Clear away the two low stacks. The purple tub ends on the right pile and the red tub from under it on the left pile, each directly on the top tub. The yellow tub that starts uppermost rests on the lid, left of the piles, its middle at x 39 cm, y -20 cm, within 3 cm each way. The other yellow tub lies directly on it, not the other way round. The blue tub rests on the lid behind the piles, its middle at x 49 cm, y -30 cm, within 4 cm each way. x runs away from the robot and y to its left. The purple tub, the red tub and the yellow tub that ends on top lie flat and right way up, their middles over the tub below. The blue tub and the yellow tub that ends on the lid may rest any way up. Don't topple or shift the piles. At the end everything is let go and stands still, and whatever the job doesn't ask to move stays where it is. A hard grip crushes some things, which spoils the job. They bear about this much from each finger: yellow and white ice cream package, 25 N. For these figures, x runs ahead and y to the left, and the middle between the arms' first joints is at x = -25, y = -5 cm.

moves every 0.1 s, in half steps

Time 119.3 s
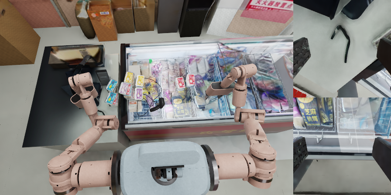C568 R614763357499600500600501508081e637730314 L407765343498600500571501570082e434732301

R494498504502500500500 L504494502
R491494511506500500500 L508484507502502500500
R477490518512500501490 L533474518506510504489
R464488524516500499491e504492504 L554466532510518507489
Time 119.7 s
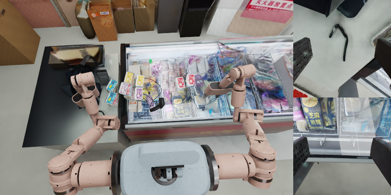C568 R609763359498600505600502508075e635730314 L411763345496600501573502568075e437731302

R452486531520500499500e502492504 L589462546515528509495
R448486532524498500500 L610462556517532511500
R441482536526500500500 L632470563519538511500
R437482538526500502500 L638478566521540511500
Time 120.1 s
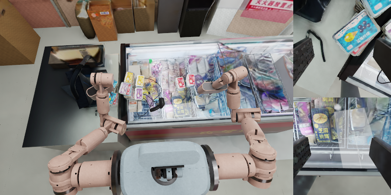C568 R598760365497598521600501507074e632731314 L434755357490598516586501550073e446729302

R435482540526498502500e488496505 L640488566523544510500
R437482538526498500500e503486510 L640494568523544510500
R441482536526498500500 L638500566524542508500
R443480536526500500500 L634504563524540506500
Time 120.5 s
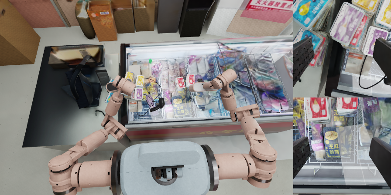C568 R584758372496593537600502507074e631729315 L462754371492593535597500523073e447730301

R452482533522498498500 L619508554522536504500
R460484529520498497500 L603510547518530501500e487494511
R472488522514500501500e507480513 L572510531512520501500e479492517
R485488515510498499500 L543506521508514503500
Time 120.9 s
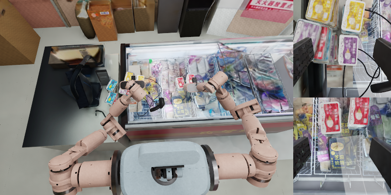C568 R577756376496588547600501507074e632726318 L481758378498589545600499505073e446729302

R495490510 L519500511504508500500
R500494506 L508498503e491496507
R502494504 L502496500
R504494504 L502496502
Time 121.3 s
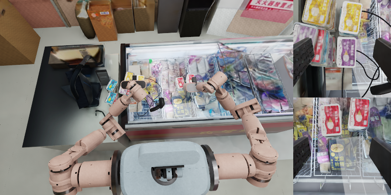C568 R576756376496587548600500508074e632725318 L482758379499589546600500503073e445729303

R504494504 L502496502
R502498504 L502496502
hold
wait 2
L505514516502504500500
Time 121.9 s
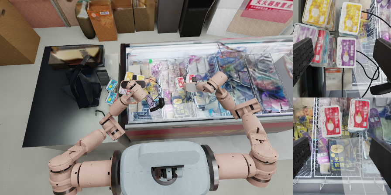C568 R576755377496587549600500507074e632725318 L483758380500589546600499502073e444729304

L510532533502506500500
L514558555502510502500e461488519
L517578573504516502500e452482527
L511584577504516502500
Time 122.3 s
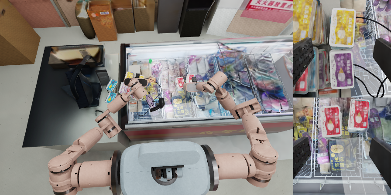C568 R576755377496587549600500508074e632725318 L486771392504588548600500493073e439727306

L511582571502514500500
L509572545502508500500
L503562520e486496505
L502542504e483496507
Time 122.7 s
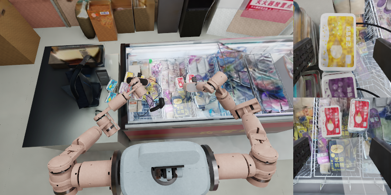C568 R576755377496587549600500508074e632725318 L489784400506587549599500488072e437725308

L496524502
L496510500
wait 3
L498502500
L496502500
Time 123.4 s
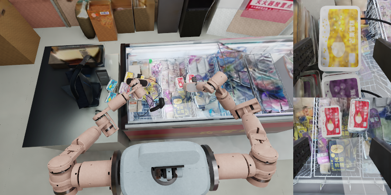C568 R576755377496587549600500508074e632725318 L488786400506587549599500488072e436726308

L494508500
L494516500
L496522500
L498524500
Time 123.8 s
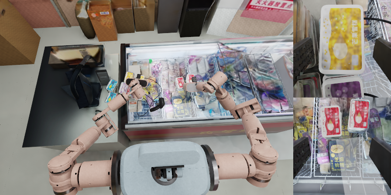C568 R576755377496587549600500508074e632725318 L487789401506587550599500488072e435726308

L498516498498502500485
L500508498498502500485
L500504500500500500493
hold
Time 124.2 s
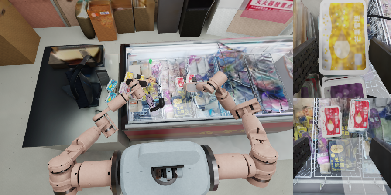C568 R576755377496587549600500508074e632725318 L487790401506587549599500487060e435727307

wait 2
R500504500 L500492500
R500510500 L500482500
R484520499500486500500 L506466494500510500500
R468526502500472500500e526494496 L515452489500522500500
R434532501498446500500e534488498 L528446478500546500500
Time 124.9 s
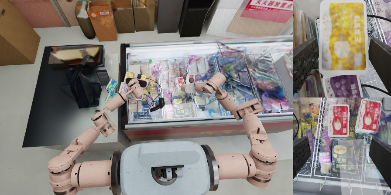C568 R572759377491587549599501517074e635725317 L489785398510587548598500479060e433726308

R410534502498422500500 L538444469500564500500
R389526504500408502500 L545450461500576500500
R379524504500402502500 L549454457500584500500
R375516503498400502500 L549470455500584498500
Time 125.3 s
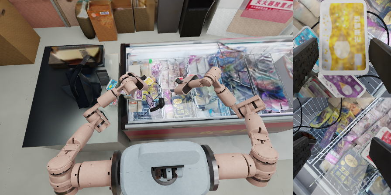C568 R548765378460587529558499581074e634721320 L500775388536588532565501424060e423720313

R375508503496402502500 L551482455500582498500e500462522
R385506504496414504500 L547492459500576500500e523460522
R398508503496424502500 L547494461500570500500
R430506501498452502500 L534494472498548498500
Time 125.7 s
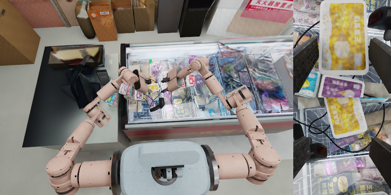C568 R526768379450586500500500600074e616712328 L509774380548587509515502401060e426712317

R456500499498476502500 L523494484498530498500
R482502499498490500500 L510496495500514500500
R494502498 L506496498
hold
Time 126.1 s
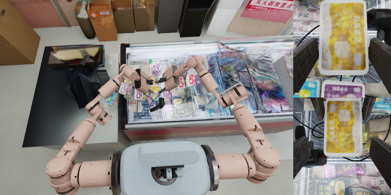C568 R523769379450587496492501600074e609708329 L511774378549587505506502400060e429708319

hold
hold
R492508501
R484518501
R478526500
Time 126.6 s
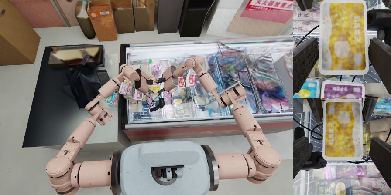C568 R521770379450586495493501600074e607708329 L511774378549587505506502400060e429708319

R478532502
R484526501
R492518499
R498510500498500500484
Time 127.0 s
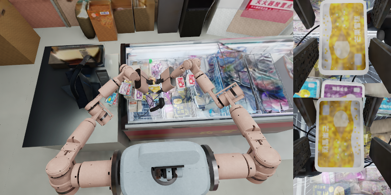C568 R519775379450586495493501600069e604708329 L511774378549587505506502400060e429708319

R500504500498500500484
R500500500500500500492
hold
hold
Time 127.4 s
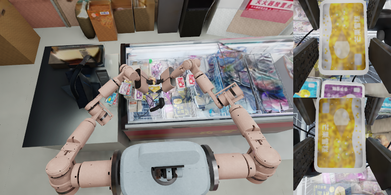C568 R519775379450587495493502600060e603708328 L511774378549587505506502400060e429708319

hold
hold
R502500500 L490496499500500500512
R504500500 L482490499500500500512
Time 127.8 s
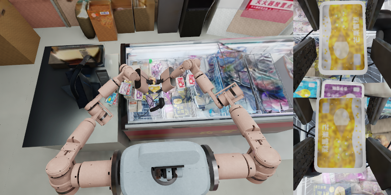C568 R519775379450587495493502600060e604709328 L511773378549587505505502400069e428709318

R520500505500514500500 L468484506500488500505
R533500512500526500500 L457482513500476500500
R552504526500550500500 L454490527500452500500
R562504536500574500500 L455498539500430500500
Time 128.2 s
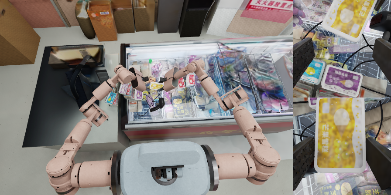C568 R525774384450586509523503597060e613715326 L503768383546587517534501406071e421713317

R569508541502586500500 L459514545500420500500
R567510543502592500500 L459528547500414500500
R563528542502594498500 L461546545502414500500
R557544542504594498500 L467558546502416500500e564552466
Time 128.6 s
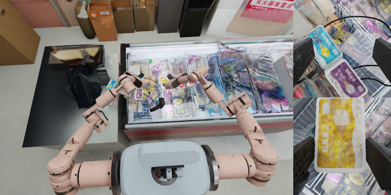C568 R540778394468586539581504558060e620723321 L493774394527586542584500446071e423722311

R538552535504582498500e442548468 L469564540500424500500e574536471
R522556528502572498500e420538470 L476564532500432500500
R503552512500546500500 L485554519500456502500
R494544504500522500500 L495546508500480502500
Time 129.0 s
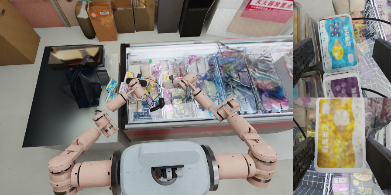C568 R544789398489586550598502518060e609729316 L488787400507587549599500485071e435726307

R494528500500510502500 L502530502500492500500
R498516500 L500518500
R500508500 L500508500e492494505
Le491492507
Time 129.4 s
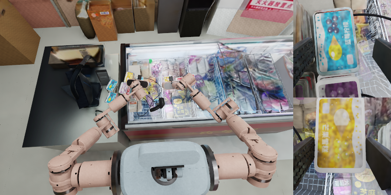C568 R544792399490586550599502515060e607731315 L489791399506587549599500487071e436727307

hold
hold
hold
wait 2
R500506500 L504502506498492500500
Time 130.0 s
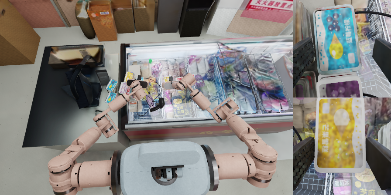C568 R544792399490586550599502515060e607731315 L488791400505587549599500489071e437726307

R500514500 L507506511498484500500
R500520500500498502500 L511506511500484500500
R500524498 L509506511500486500500
R500522498 L508506507500492500500
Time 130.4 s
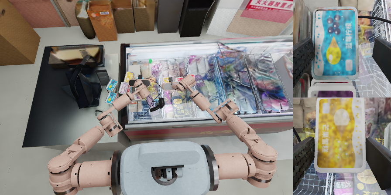C568 R543796399489586550599504516060e607732314 L489793402500587549600501499071e442723308

R502518498 L506502502
R500510500500500500512 L508502501
R500504500500500500512 L514502499
R500496500500500500506 L518500499e506488506
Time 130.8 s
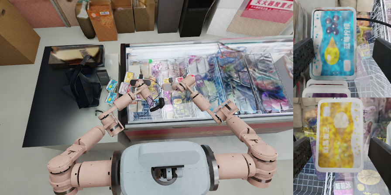C568 R544798399489586550599504515071e608732313 L491793402500587549600500500071e444722309

R500492500 L518498499e506488506
R500474500 L504492498
R500454500 L494488496
R500454502 L482488493
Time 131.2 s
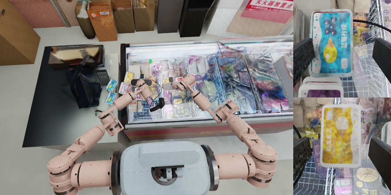C568 R544793398489586550599504516071e608731314 L492790402500587550600500500071e444721309

R500460502 L473490488
R500478500 L480496493
R500492502 L492502497
hold
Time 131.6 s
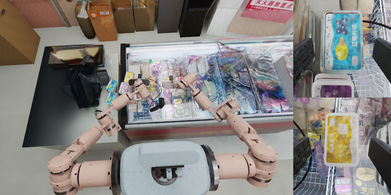C568 R544789398489586550599504516071e608730315 L489789401500587550600500501071e440723309

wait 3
L498506496
L499512492
L499518492
L500522494498498500500
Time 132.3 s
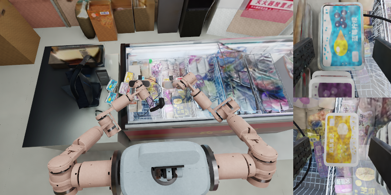C568 R544789398489586550599504516071e608730315 L489792400500587549600500500071e440724308

L500522498
L498520500
L500512500500500500485
L500506500500500500485
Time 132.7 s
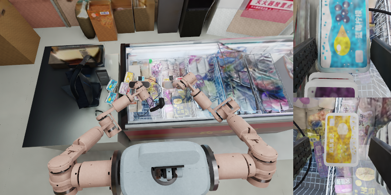C568 R544789398489586550599504516071e608730315 L489795400500587549600500501062e441725308

L502502500500500500494
L500502500
hold
hold
R500488500 L500490500
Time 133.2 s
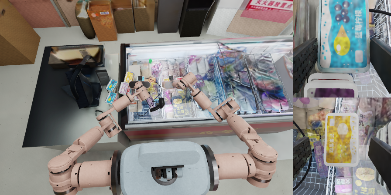C568 R544788398489586550599504516071e608730316 L489795400499587549600500501060e441725308

R500476500 L500478498
R492456493500488500500 L506458494500512500500
R487440489500474500500 L513444491500524500500
R473430478500448500500 L521438479500548500500
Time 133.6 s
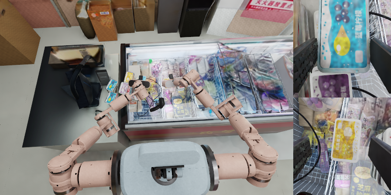C568 R541779396481586547595504531071e612726318 L492787397507588547599500486060e436724309

R464428467500426498500 L532434470500570500500
R461436461500414498500 L537440462500584498500
R457444459500406500500 L541446459500590498500e445478516
R457466459500406500500 L541466459500590498500e467472518
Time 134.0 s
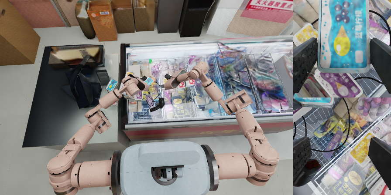C568 R532767387457586526554501584071e619718324 L500777388533588534570501429060e425721312

R455486459500408500500 L545482457498590498500
R459504461498418500500 L541492461498584498500
R460510463498428500500 L537492464498576498500
R472508476498454500500e449476511 L528494476500552498500
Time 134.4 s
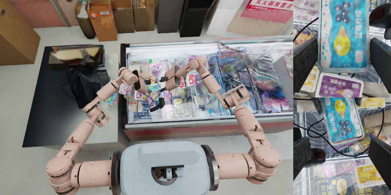C568 R525768380450587500500500600071e612711328 L508776380547588509517501402060e426712317

R481504485498478500500 L521492485500532498500
R490502493500492500500 L511496493500516500500
L504496498
hold
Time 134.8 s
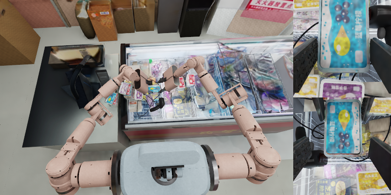C568 R523768378450586496493501600071e608709329 L510775378548588504506501400060e429708319

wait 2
R492508501
R486518503
R480528503502500498500
R478532502
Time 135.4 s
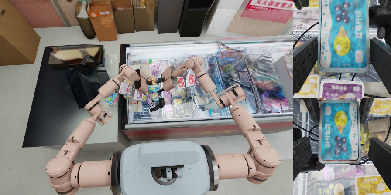C568 R520771380450587497494500600071e606709328 L510775378548588504506501400060e429708319

R484526501
R494518498
R498510498502500500485
R500504500502498500485
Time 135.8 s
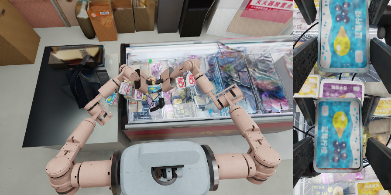C568 R518774379450587498493499600062e604710328 L510775378548588504507501400060e429708319

R500500500500498500493
hold
hold
hold
hold
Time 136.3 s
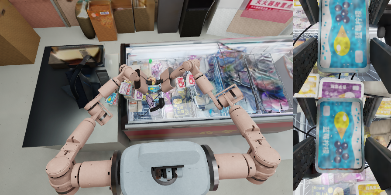C568 R518775379450586497493499600060e604710328 L510775378548588504507501400060e428708319

R502500500 L492494499500500500512
R504500500 L482490501500500500512
R519500509500510500500 L472484502500492500505
R535500518500518500500 L462482505500484500500
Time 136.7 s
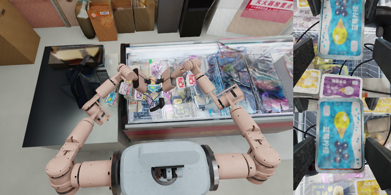C568 R520774381450587499497499600060e607711327 L507771379548587506511501401071e425709318

R558502538500534498500 L465490516500470500500
R570504555500550498500 L468498524500456500500
R581502570502564498500 L474500528500444500500
R587502578502574498500 L474504532500436500500
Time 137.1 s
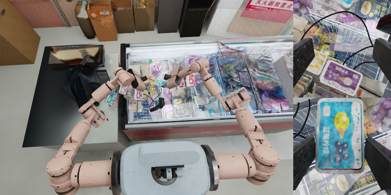C568 R535775393455587518538500593059e617715326 L500770385543587522546499411071e419714316

R588502584502578498500 L474504534502432500500
R588502588500580498500 L474504534502430502500e534544474
R584500588500582498500 L474516534502430502500e552544474
R580498586500582498500e464494506 L480526533500428498500
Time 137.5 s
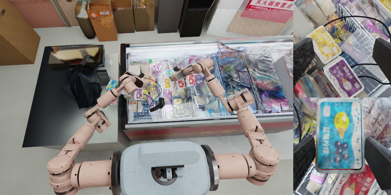C568 R554777411476589539584500554059e618716326 L494772393526587542585500448071e425722311

R569502581500576498500e443486510 L480546531502432500500
R557508576500574498500 L480562531502436502500
R534530560500562498500 L484568523500448500500
R517548549500548498500 L489566517500456500500
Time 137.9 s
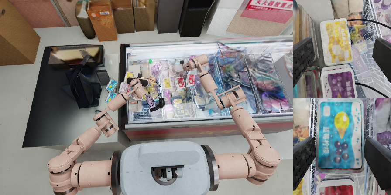C568 R566782425499589546600498505060e605710328 L489784399505587549599500490071e437726308

R502556528500528500500 L493560510500472500500
R495554514500514500500 L500550504500488502500
R494540504500506500500 L500532502e502496502
R494522500 L498520500e494496506
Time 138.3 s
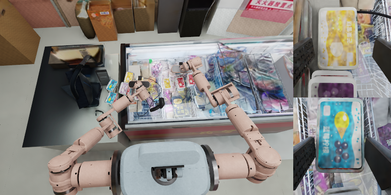C568 R566792428504589546600498495060e594704329 L489793399500587549600500500071e441726307

R496510502 L498508500
hold
hold
hold
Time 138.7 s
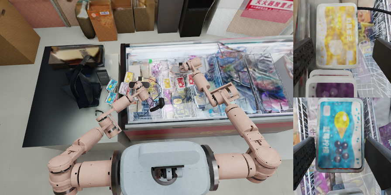C568 R565793428504589546600498494060e593703329 L489794399500587549600500499071e441726307

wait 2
R500506500 L503502510
R500512500 L507506519500498498500
R500520498 L507510517500496498500
R498522498 L507510515
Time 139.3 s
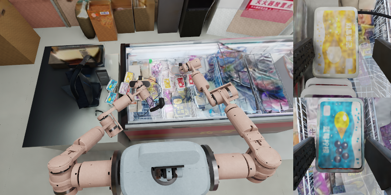C568 R565795428504589546600498494059e592701329 L489796402500587549600500501071e443724308

R498520500 L505508508
R498516500 L504504502
R498510500498500502513 L510502499
R498504500498500502513 L516500499
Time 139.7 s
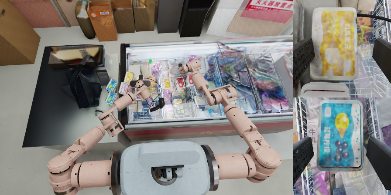C568 R565797429504589546600499495069e590700329 L491796403499587549600500501071e445722308

R500500498500500500505 L522500500
R500494498 L522500500
R500472500 L508494499
R502454500 L496488496
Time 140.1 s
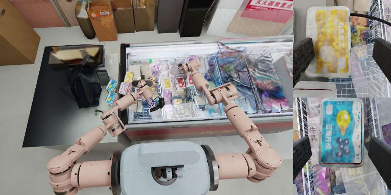C568 R564795428504589545600499495072e590699329 L494795403500587549600499501071e447721308

R502450504e541556491 L481488491
R504458502e539568489 L469490488
R514490495 L477498490
R506500498 L490502495
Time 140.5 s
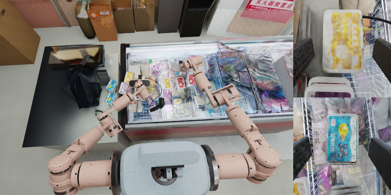C568 R565787429503589546600499495072e596705329 L489793402500587550600499502071e442724308

hold
hold
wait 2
L500506498
L498510496498498500500
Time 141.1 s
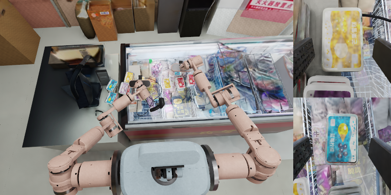C568 R565787429503589546600499495072e596705329 L489794401500587549600499502071e442724308

L498518494
L498522496
L498522498
L498518498
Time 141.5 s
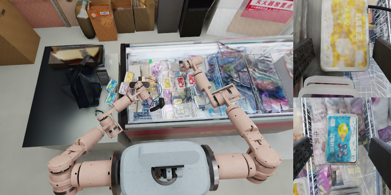C568 R565787429503589546600499495072e596705329 L489798400499587549600499502071e442725307

L500512500500500502486
L502508500500500500486
L502502500500500500493
hold
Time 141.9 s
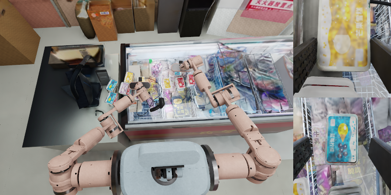C568 R565787429503589546600499495072e596706329 L489799400499587548600500502060e443725307

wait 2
R500490500 L500488500
R500478498 L500476500
R489458485500488500500 L506452494500512500500
R478444474500474502500 L513436489500524500500
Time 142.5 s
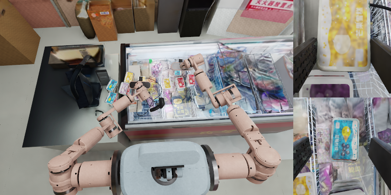C568 R562780427500588547600500501072e600708328 L491793398502588548600500496060e440725307

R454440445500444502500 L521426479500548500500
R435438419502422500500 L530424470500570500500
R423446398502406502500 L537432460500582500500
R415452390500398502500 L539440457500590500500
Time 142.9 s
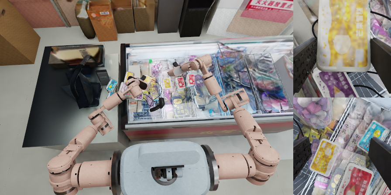C568 R547767410472588539581499559072e613715326 L498779391526588540583501444059e428723311

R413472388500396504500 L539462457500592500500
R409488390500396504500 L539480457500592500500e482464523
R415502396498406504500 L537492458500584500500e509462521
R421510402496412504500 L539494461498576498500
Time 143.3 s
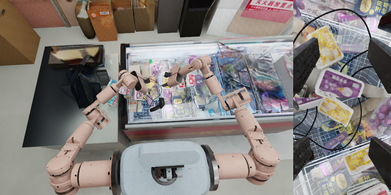C568 R530767387451587510519499598072e614714327 L506776381544588516529502404058e424716315

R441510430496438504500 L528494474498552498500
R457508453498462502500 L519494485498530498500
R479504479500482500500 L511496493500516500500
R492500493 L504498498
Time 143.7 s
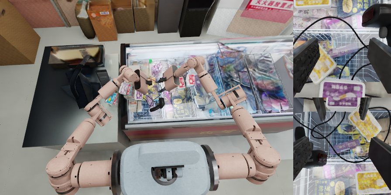C568 R523768379450586496493500600072e607711328 L510776378547588506508502400058e428710318

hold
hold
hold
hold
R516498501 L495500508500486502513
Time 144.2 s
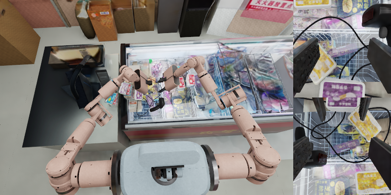C568 R523768379449586496493500600072e608711328 L510775379547588507511502401062e428710318

R530496502 L491500517498470506513
R556496504 L484506531497450510506
R574494505 L477510541495434512500
R584494508 L475524542495430512500
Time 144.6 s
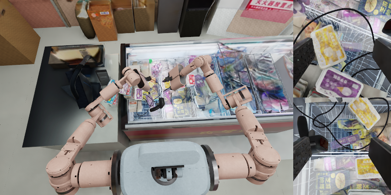C568 R534766379450586496493500600072e616712328 L505776387536591521551500414071e430711317

R582492508 L477534543493430512500
R566496507 L484540531493448508500
R548498505 L493538522496464506500
R524498502 L495534510498482502500
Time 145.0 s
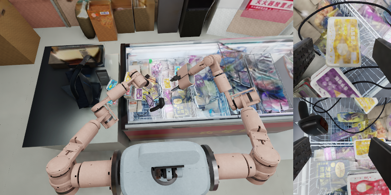C568 R546765381450587496494500600072e625712327 L502784393522594527577500437071e437711317

R508498501 L502530500
L502522498
L500514500
L500506500
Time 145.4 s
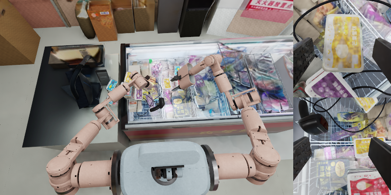C568 R547765381450587497494500600072e625712327 L502787393522594527578500437071e438712316

hold
hold
hold
L496506496498500502500
L494512494496502504500
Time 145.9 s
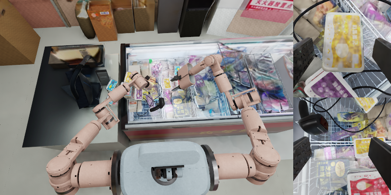C568 R547765381450587497494500600072e625712327 L501789392521594526578500437071e439712316

L494518494
L496522496
L498522496
L500520498
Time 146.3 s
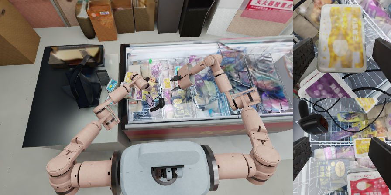C568 R547765381450587496494500600072e625712327 L501792391521594525577500437071e440713315

L500514500498502502486
L498508500498502502486
L502500500500500500493
hold
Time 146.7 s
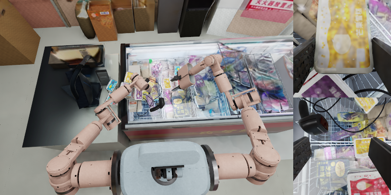C568 R547765381450587496494500600072e625712327 L501795391520595524577500436060e441712315

hold
hold
hold
L500492500
L500482500
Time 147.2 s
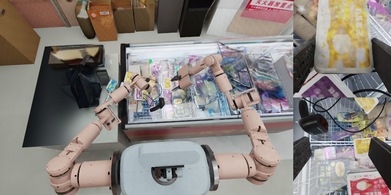C568 R547765381450587496494500600072e625712327 L501794391521595524576500436060e440713315

R492500499 L504466496502506498500
R484500499 L504454494504512496500
R468498498 L507448488509526493500
R458498499 L511446481511538491500
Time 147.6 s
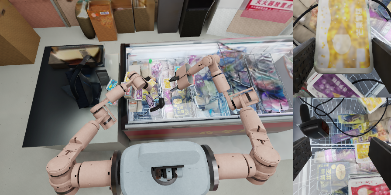C568 R542765380450586496493501600072e622712327 L503783389528593525566501425060e434713316

R446498496 L514452477511546487500
R442498496 L516458475509548485500
R440500496 L516476475507548482500
R440502496 L518488473507550480500e472512494
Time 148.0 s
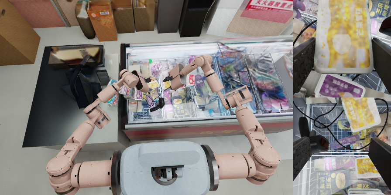C568 R531765379450586496493501600072e614711328 L507776384546587518533502406060e425715316

R448508494 L516496475505544482500e482508495
R454514495 L516500475501538484500
R470512498 L511500483501528488500
R482508497 L507498490499516492500
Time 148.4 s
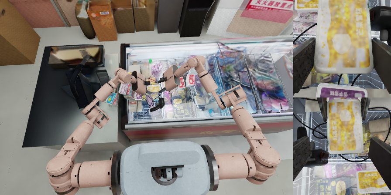C568 R523767378449586496493501600072e608711328 L509778378557582506509501400060e423715315

R492504499 L504498496500508496500
hold
hold
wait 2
R492510501
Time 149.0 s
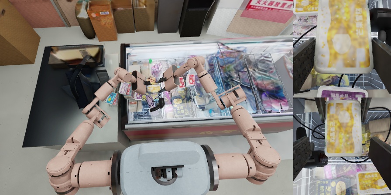C568 R522768379449586496494501600072e607711328 L510777378558581504507501400060e423715316

R486520503502498498500
R480530503
R478536502502498498500
R484530501
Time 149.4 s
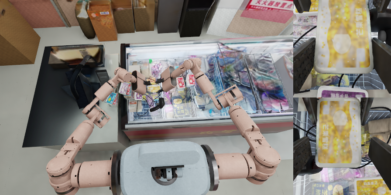C568 R519773380451587497492499600072e603711327 L510777378558581504507501400060e423715316

R492520499
R498510500500500500485
R500502500500500500485
R500500500500500500493
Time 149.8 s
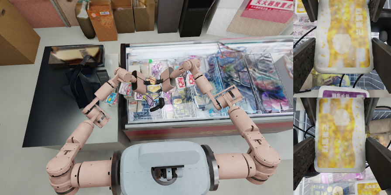C568 R518775380451587497492499600060e602711327 L510777379558581505507501400060e423715316

hold
hold
hold
R502500500 L492494499500500500512
R504500500 L482488499500500500512
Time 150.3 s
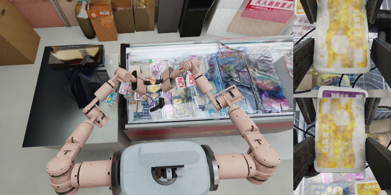C568 R518775380451587497492499600060e603712327 L510776378559581505506501400069e422715315

R520500507500514500500 L470484498500486500505
R533500512500526500500 L456482497500472500500
R550504526500552500500 L452492493500448502500
R560504534500574502500 L453500491500426504500
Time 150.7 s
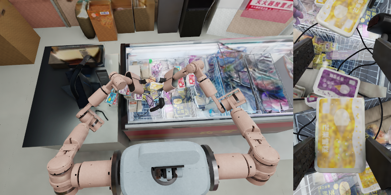C568 R525775384451587511523501597060e610718324 L501771379554581522538500407071e414723310

R567508541502586502500 L455516485502416504500
R569510543502594500500 L457526483502408502500
R563522542502596500500 L459544481500406502500e586600410
R555530542502594500500 L463552479498406502500e616586410
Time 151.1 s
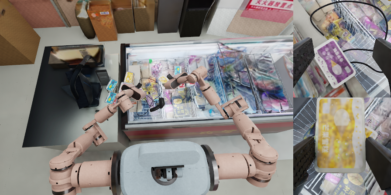C568 R540778394470586540581502558060e615727318 L491777377527582551588500453071e420740295

R538538535502584500500 L471558478496414500500
R522540528502574500500e420528470 L475556482498424500500
R505536514502546500500e436520476 L487548487500452500500
R496532504500522500500 L497542490500476502500
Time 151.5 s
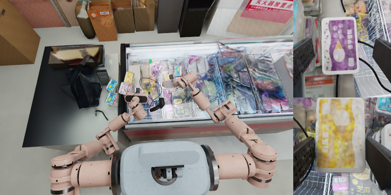C568 R544786399490586550598501518060e604732313 L486788374502583556600500497072e436748285

R494522500500510502500 L498528496500490500500
R498512500 L498516498
R500506500 L498506500
hold
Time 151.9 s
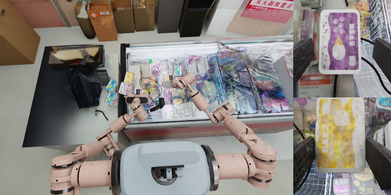C568 R544788399492586551599501515060e603733312 L486791373500583556600500499072e437749283

Le495496508
Le495496508
hold
hold
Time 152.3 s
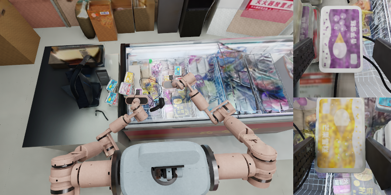C568 R544788399492586551599501515060e603733312 L486792373500583556600500500072e437748283

hold
R500506500 L508504505
R500514500 L513508509496498500500
R500520498 L513512509
R500524498 L513512509
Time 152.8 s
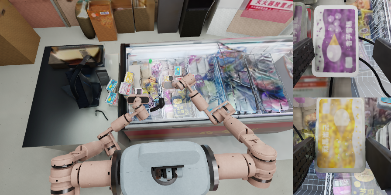C568 R544791399491586551599501514060e603733312 L488793374500584555600500500072e439747285

R500522500500498502500 L508510505
R500518500 L504508500
R498510498500500500513 L506504500e497494512
R500504500500500500513 L510502499e499492512
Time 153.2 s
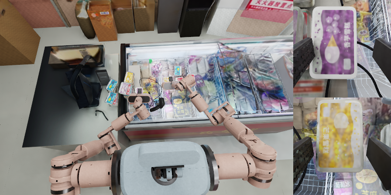C568 R544794399490586551599503515069e603734311 L489793376500583555600500501072e439746286

R500498500500500500505 L512500501
R502494500 L514500499
R500472500 L504494496
R500454500 L496488494
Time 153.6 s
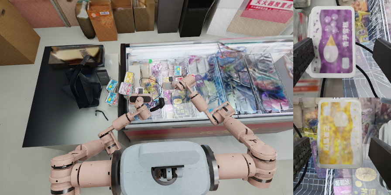C568 R544793398491586550599502515072e603734311 L491793376500583555600500501072e440746287

R500454500 L483490491
R500460502 L473492486
R500480502 L483496491
R500494502 L494500498
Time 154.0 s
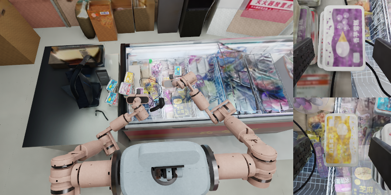C568 R543785399490586551599502515072e603732313 L487791374500583555600499501072e437747285

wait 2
L500504500
L500510500
L500516500498500502500
L500518500
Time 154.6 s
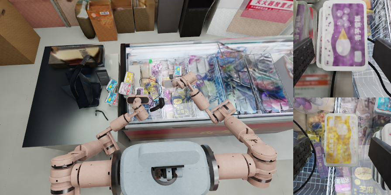C568 R543785399490586551599502515072e603732313 L487794374499584554600500501072e437747285

L502516502
L500516500
L500510500500500500485
L500506500500500500485
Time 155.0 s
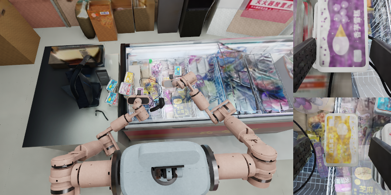C568 R543785399490586551599502515072e603732313 L488796374500584554600500500062e437747285

L500502500500500500493
hold
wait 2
R500490500 L500490500500500500507
R500480498 L500478500
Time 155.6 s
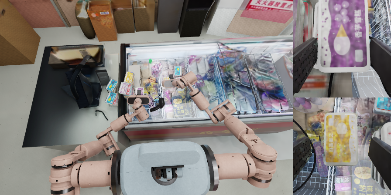C568 R544784398491586550599502515072e604732313 L487796373499584554600500501060e436747285

R494462494500486500500 L506456502500512500500
R487450489500474500500 L514440505498524500500
R475442480500448500500 L527430512498548498500
R464440467500426498500 L537428513498570500500
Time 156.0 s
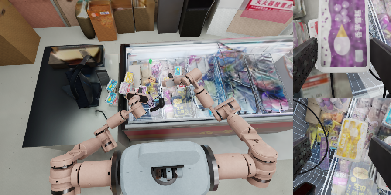C568 R539774394476586545590502544072e609728317 L492785373514586550596501473060e432743292

R461446461500414500500 L541434517498584500500
R457452459498406500500 L545438519498592502500
R459472459498406500500 L543460521498592502500
R457486457498406500500 L545478521498592502500e485410571
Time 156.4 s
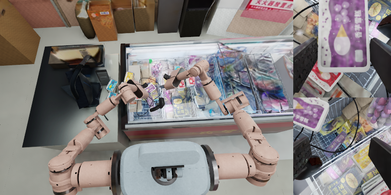C568 R530766385454587519539500592072e614720323 L502776375540587529556501417060e422729306

R459504459498416500500 L541488519498584502500e514408565
R460508465498428502500 L543488517498576500500
R474508476498454502500 L531488514498552500500
R483502487498478500500 L523488510498530500500
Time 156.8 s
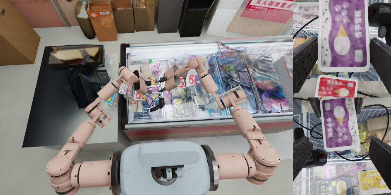C568 R523768379449586497496501600072e608712328 L509776378548588506510501401060e427712317

R492500495500492500500 L514492505500516500500
L506496502
hold
hold
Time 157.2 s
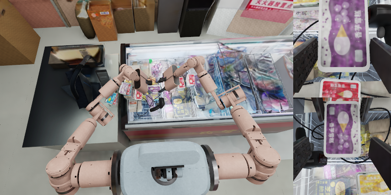C568 R522768379449586496493501600072e606711328 L510775378548588503506501400060e430709318

hold
R494512502
R486522501
R480532501502498500500
R478536500
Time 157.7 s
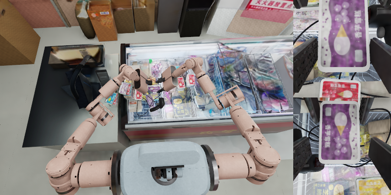C568 R520772380449586497493500600072e604711327 L510775378548588503506501400060e430709318

R486530499
R494522500
R498512500500500498485
R500504500500500498485
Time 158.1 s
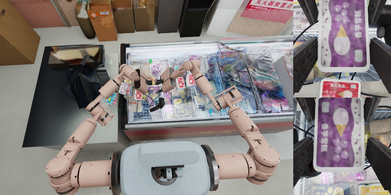C568 R518776379450586496492500600062e603712327 L510775378548588503506501400060e430709318

R500500500500500500493
hold
hold
hold
R504500500 L490494499500500500514
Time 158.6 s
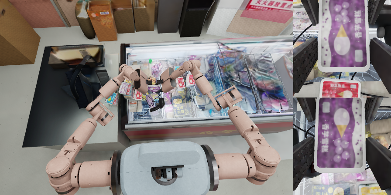C568 R518776379450586496492500600060e603713326 L510775378548588503506501400063e429709318

R508500501 L482488499500500500512
R538500507500510500500 L470484498500490500500
R567500513500522500500 L460482495500480500500
R607504525500544500500 L460490493502460498500
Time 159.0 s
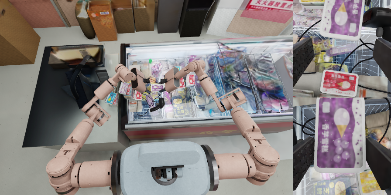C568 R527775382449586503505500600060e612717325 L505769379549587510519501402072e423713316

R632506533500564500500 L465500490500442498500
R650508540502578500500 L469506484502432498500e465576452
R655506545502586500500 L469506486502424498500
R655506545500590498500 L471522482504420498500
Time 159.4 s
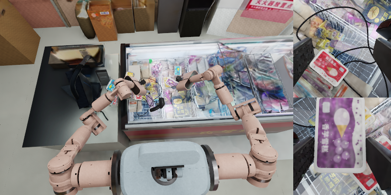C568 R557776390459586530561502579060e633727316 L497770377538586535568500426072e418728307

R653506545500592498500 L471534482504418498500e557588428
R637504544502588498500e520532465 L475556478504420498500e578586417
R624504539502586498500e494528478 L479570479502420496500
R586502532502576500500 L483578479502434498500
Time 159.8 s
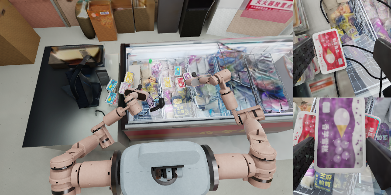C568 R584777399486586548597501525060e638732310 L491781375513584553597499477072e430742293

R550500526502562500500 L485578483502444500500
R519500515500538500500 L491568487500464502500
R501498508500518498500 L497558490500484502500
R498500502500508500500 L498538496500494500500
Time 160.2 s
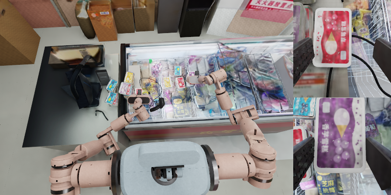C568 R589777402499586550600501500060e632734311 L489793373500584555600500500072e437747286

L498522498
L500510500
L500504498
hold
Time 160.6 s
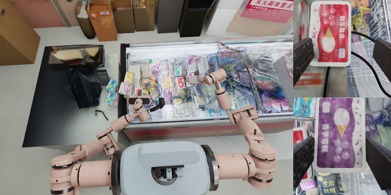C568 R589777402499586550600501500060e631734311 L489795373500584554600500500072e437747285

hold
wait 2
R500506500 L497502512
R500514500 L495506522
R500520500 L494508524500502500500
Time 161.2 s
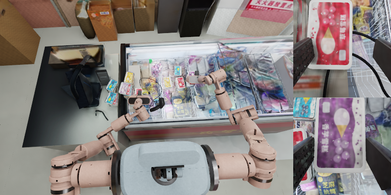C568 R589778402499586551600501500060e631734311 L489797374500584554600500500072e437747285

R500524500 L495510522
R500522500 L497508512
R500518500500498502500 L498506502
R500510500500498502513 L514502499
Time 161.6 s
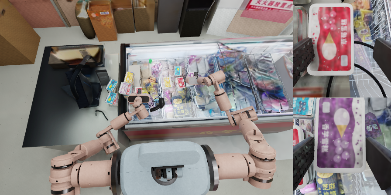C568 R588782402498586551600502500063e631735309 L488797377500584555600500499072e437746287

R500506500500500500513 L526500500
R500498500500500500505 L532500500
R500492500 L534500498
R500472500 L518494495
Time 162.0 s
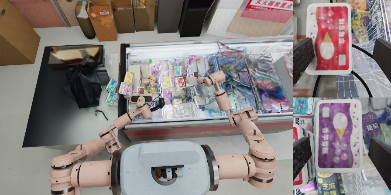C568 R588782402498587550600502500072e631735310 L494797377500584555600500499072e441745288

R500454500 L500488494
R500452502 L481488491
R500458502 L469490488
R500478502 L479498491
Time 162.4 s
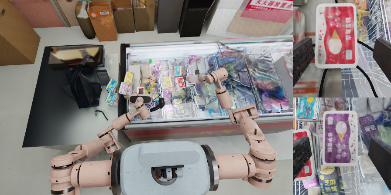C568 R588774402498586550600502500072e631732312 L491795376501584555600500500072e439746287

R500492502 L492500495
hold
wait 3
L498502504
L496502506498498500500
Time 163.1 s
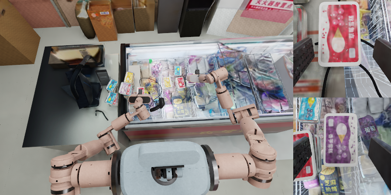C568 R588773402498586550600502500072e631732313 L490795375500584554600500500072e438746286

L493508508
L491516509496496500500
L496520506
L500518502
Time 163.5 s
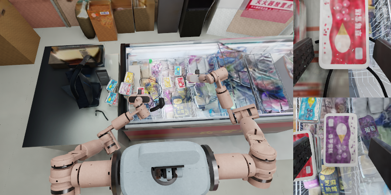C568 R588773402498586550600502500072e631732313 L489799376499585552600500501072e438746287

L502512500500500500485
L500508500500500500485
L500504500500500500493
hold
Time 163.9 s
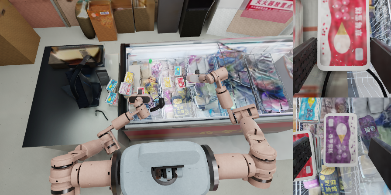C568 R588773402498586550600502500072e631732313 L489800376500585552600500501060e438746287

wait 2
R500496500 L498486500
R500494500 L500474500
R484486495500490500500 L506450502500512500500
R469480490500478500500 L514432503500526500500
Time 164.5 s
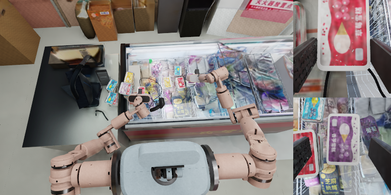C568 R586771401495586550600502505072e632731313 L490794375503586551600500495060e437744289

R433476477500452500500 L528420508500550500500
R404476467500432500500 L533418510498570500500
R380478460500418500500 L537426511496584500500
R369480457500408500500 L539432513498590500500
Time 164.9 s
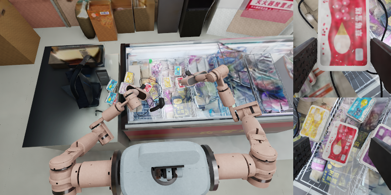C568 R566767394471587541583501556072e632727316 L498780376528587540582500443060e427736300

R363488452498404500500 L539456513498592502500
R359492452498404502500 L541476515498592502500
R363498452500410502500 L537486513498582502500
R367502455500414502500 L535488512498576502500
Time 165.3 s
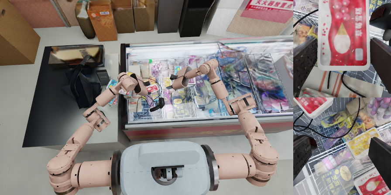C568 R538766384452586513527500596072e622720323 L506777377545588514528501404060e424719313

R390508462498430500500 L530492508498554502500
R412508470498446500500 L524488508498530500500
R449504482498470500500 L514494503498514500500
R474500492498490502500 L506494502
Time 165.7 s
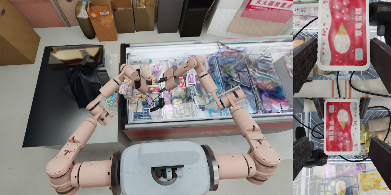C568 R523768379450586496494501600072e607712328 L509776378546589503507500400060e431708319

R490498497
R498500500
hold
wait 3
R492512501
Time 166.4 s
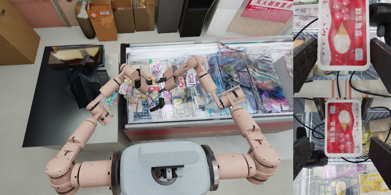C568 R523768379449586495493501600072e606711328 L510775378546589503507500400060e431708319

R486522503502498498500
R480530503
R478534502
R484528501
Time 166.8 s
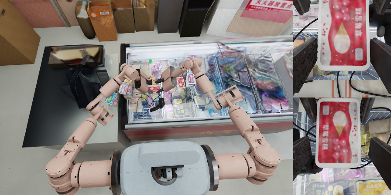C568 R519773380450586496493500600072e603711327 L510775378546589503507500400060e431708319

R492520499
R498510500500500500485
R500504500500500500485
R500500500500500500492
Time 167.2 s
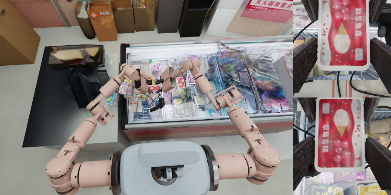C568 R518775380450586496492500600060e602712327 L509775379546589503508500400060e431707319

hold
hold
hold
R504500500500500500507 L492496499500500500512
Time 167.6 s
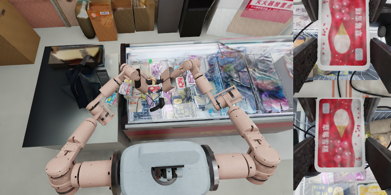C568 R518775380450586496492500600060e602712327 L510775378546589503507500400063e430708319

R508500501 L486492499500500500512
R538502507500514500500 L472484498500500500505
R565500511500526500500 L458480497
R597504519500552502500 L452476499
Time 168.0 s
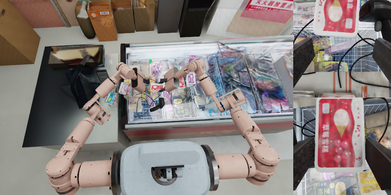C568 R527774382449586504508500600060e611717324 L504771378546589503507500400071e425708319

R616506528502574500500 L450474499e448494502
R628510531502588500500 L450474501e448492502
R628506533502594500500 L450476501
R622506532502594498500 L464482500
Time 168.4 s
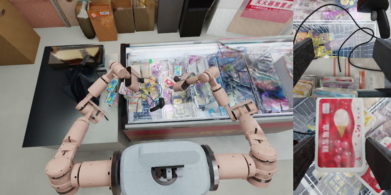C568 R552776389462586534568501573060e629729315 L495767377546589503507500400071e417707319

R612506532502596498500 L476488500
R578504527502584498500e470534476 L488494501
R551504522502574498500e443526486 L496498502
R517502509502548500500
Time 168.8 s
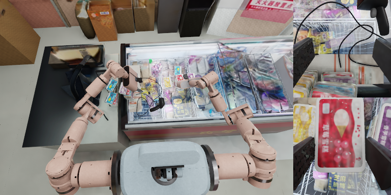C568 R568777395489586550598500522060e625735311 L493765377546589503507500400071e415707319

R500502504502522498500
R496502500500508500500
hold
hold
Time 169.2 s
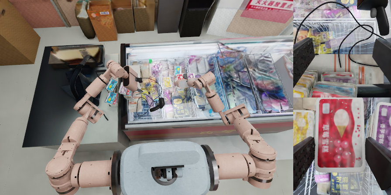C568 R567776395492585551599500515059e622735311 L493765377546589503507500400071e415707319

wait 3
R500508500
R500514500
R500520500
R500524500
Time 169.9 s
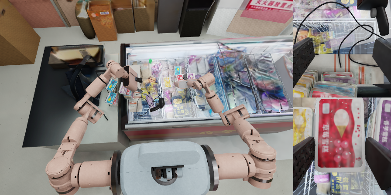C568 R567779395492586551599500515059e622736310 L493765377546589503507500400071e415707319

R500522500
R500518498
R500510500500500502514
R500504500500500502510
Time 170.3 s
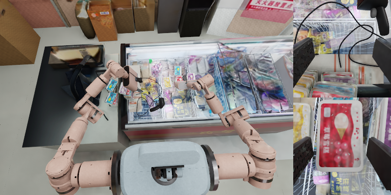C568 R567782395492586551599500515069e622737309 L493765377546589503507500400071e415707319

hold
hold
hold
hold
R500484500
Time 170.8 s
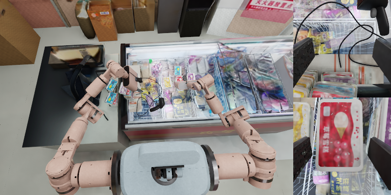C568 R567782395492586551599500515070e622737309 L493765377546589503507500400071e415707319

R498468500
R498444500
R500422502
R500412504
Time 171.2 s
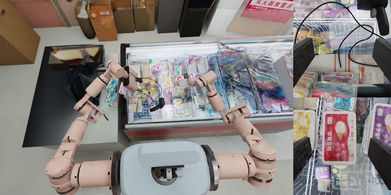C568 R568771394492586550599500515070e622733313 L493765377546589503507500400071e415707319

R500412504
R498432502
R500450504
R500476502
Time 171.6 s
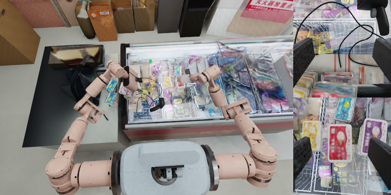C568 R568759395492586551599500515070e620728318 L493765377546589503507500400071e415707319

R500492502
hold
hold
hold
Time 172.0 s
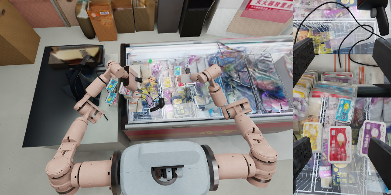C568 R568758395492586551599500515070e620727318 L493765377546589503507500400071e415707319

hold
hold
hold
hold
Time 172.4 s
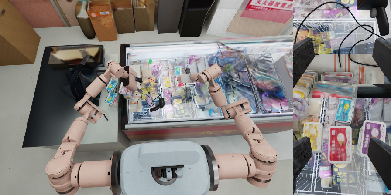C568 R568758395492586551599500515070e620727318 L493765377546589503507500400071e415707319

hold
hold
hold
hold
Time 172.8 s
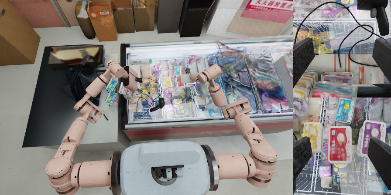C568 R568758395492586551599500515070e620727318 L493765377546589503507500400071e415707319

done
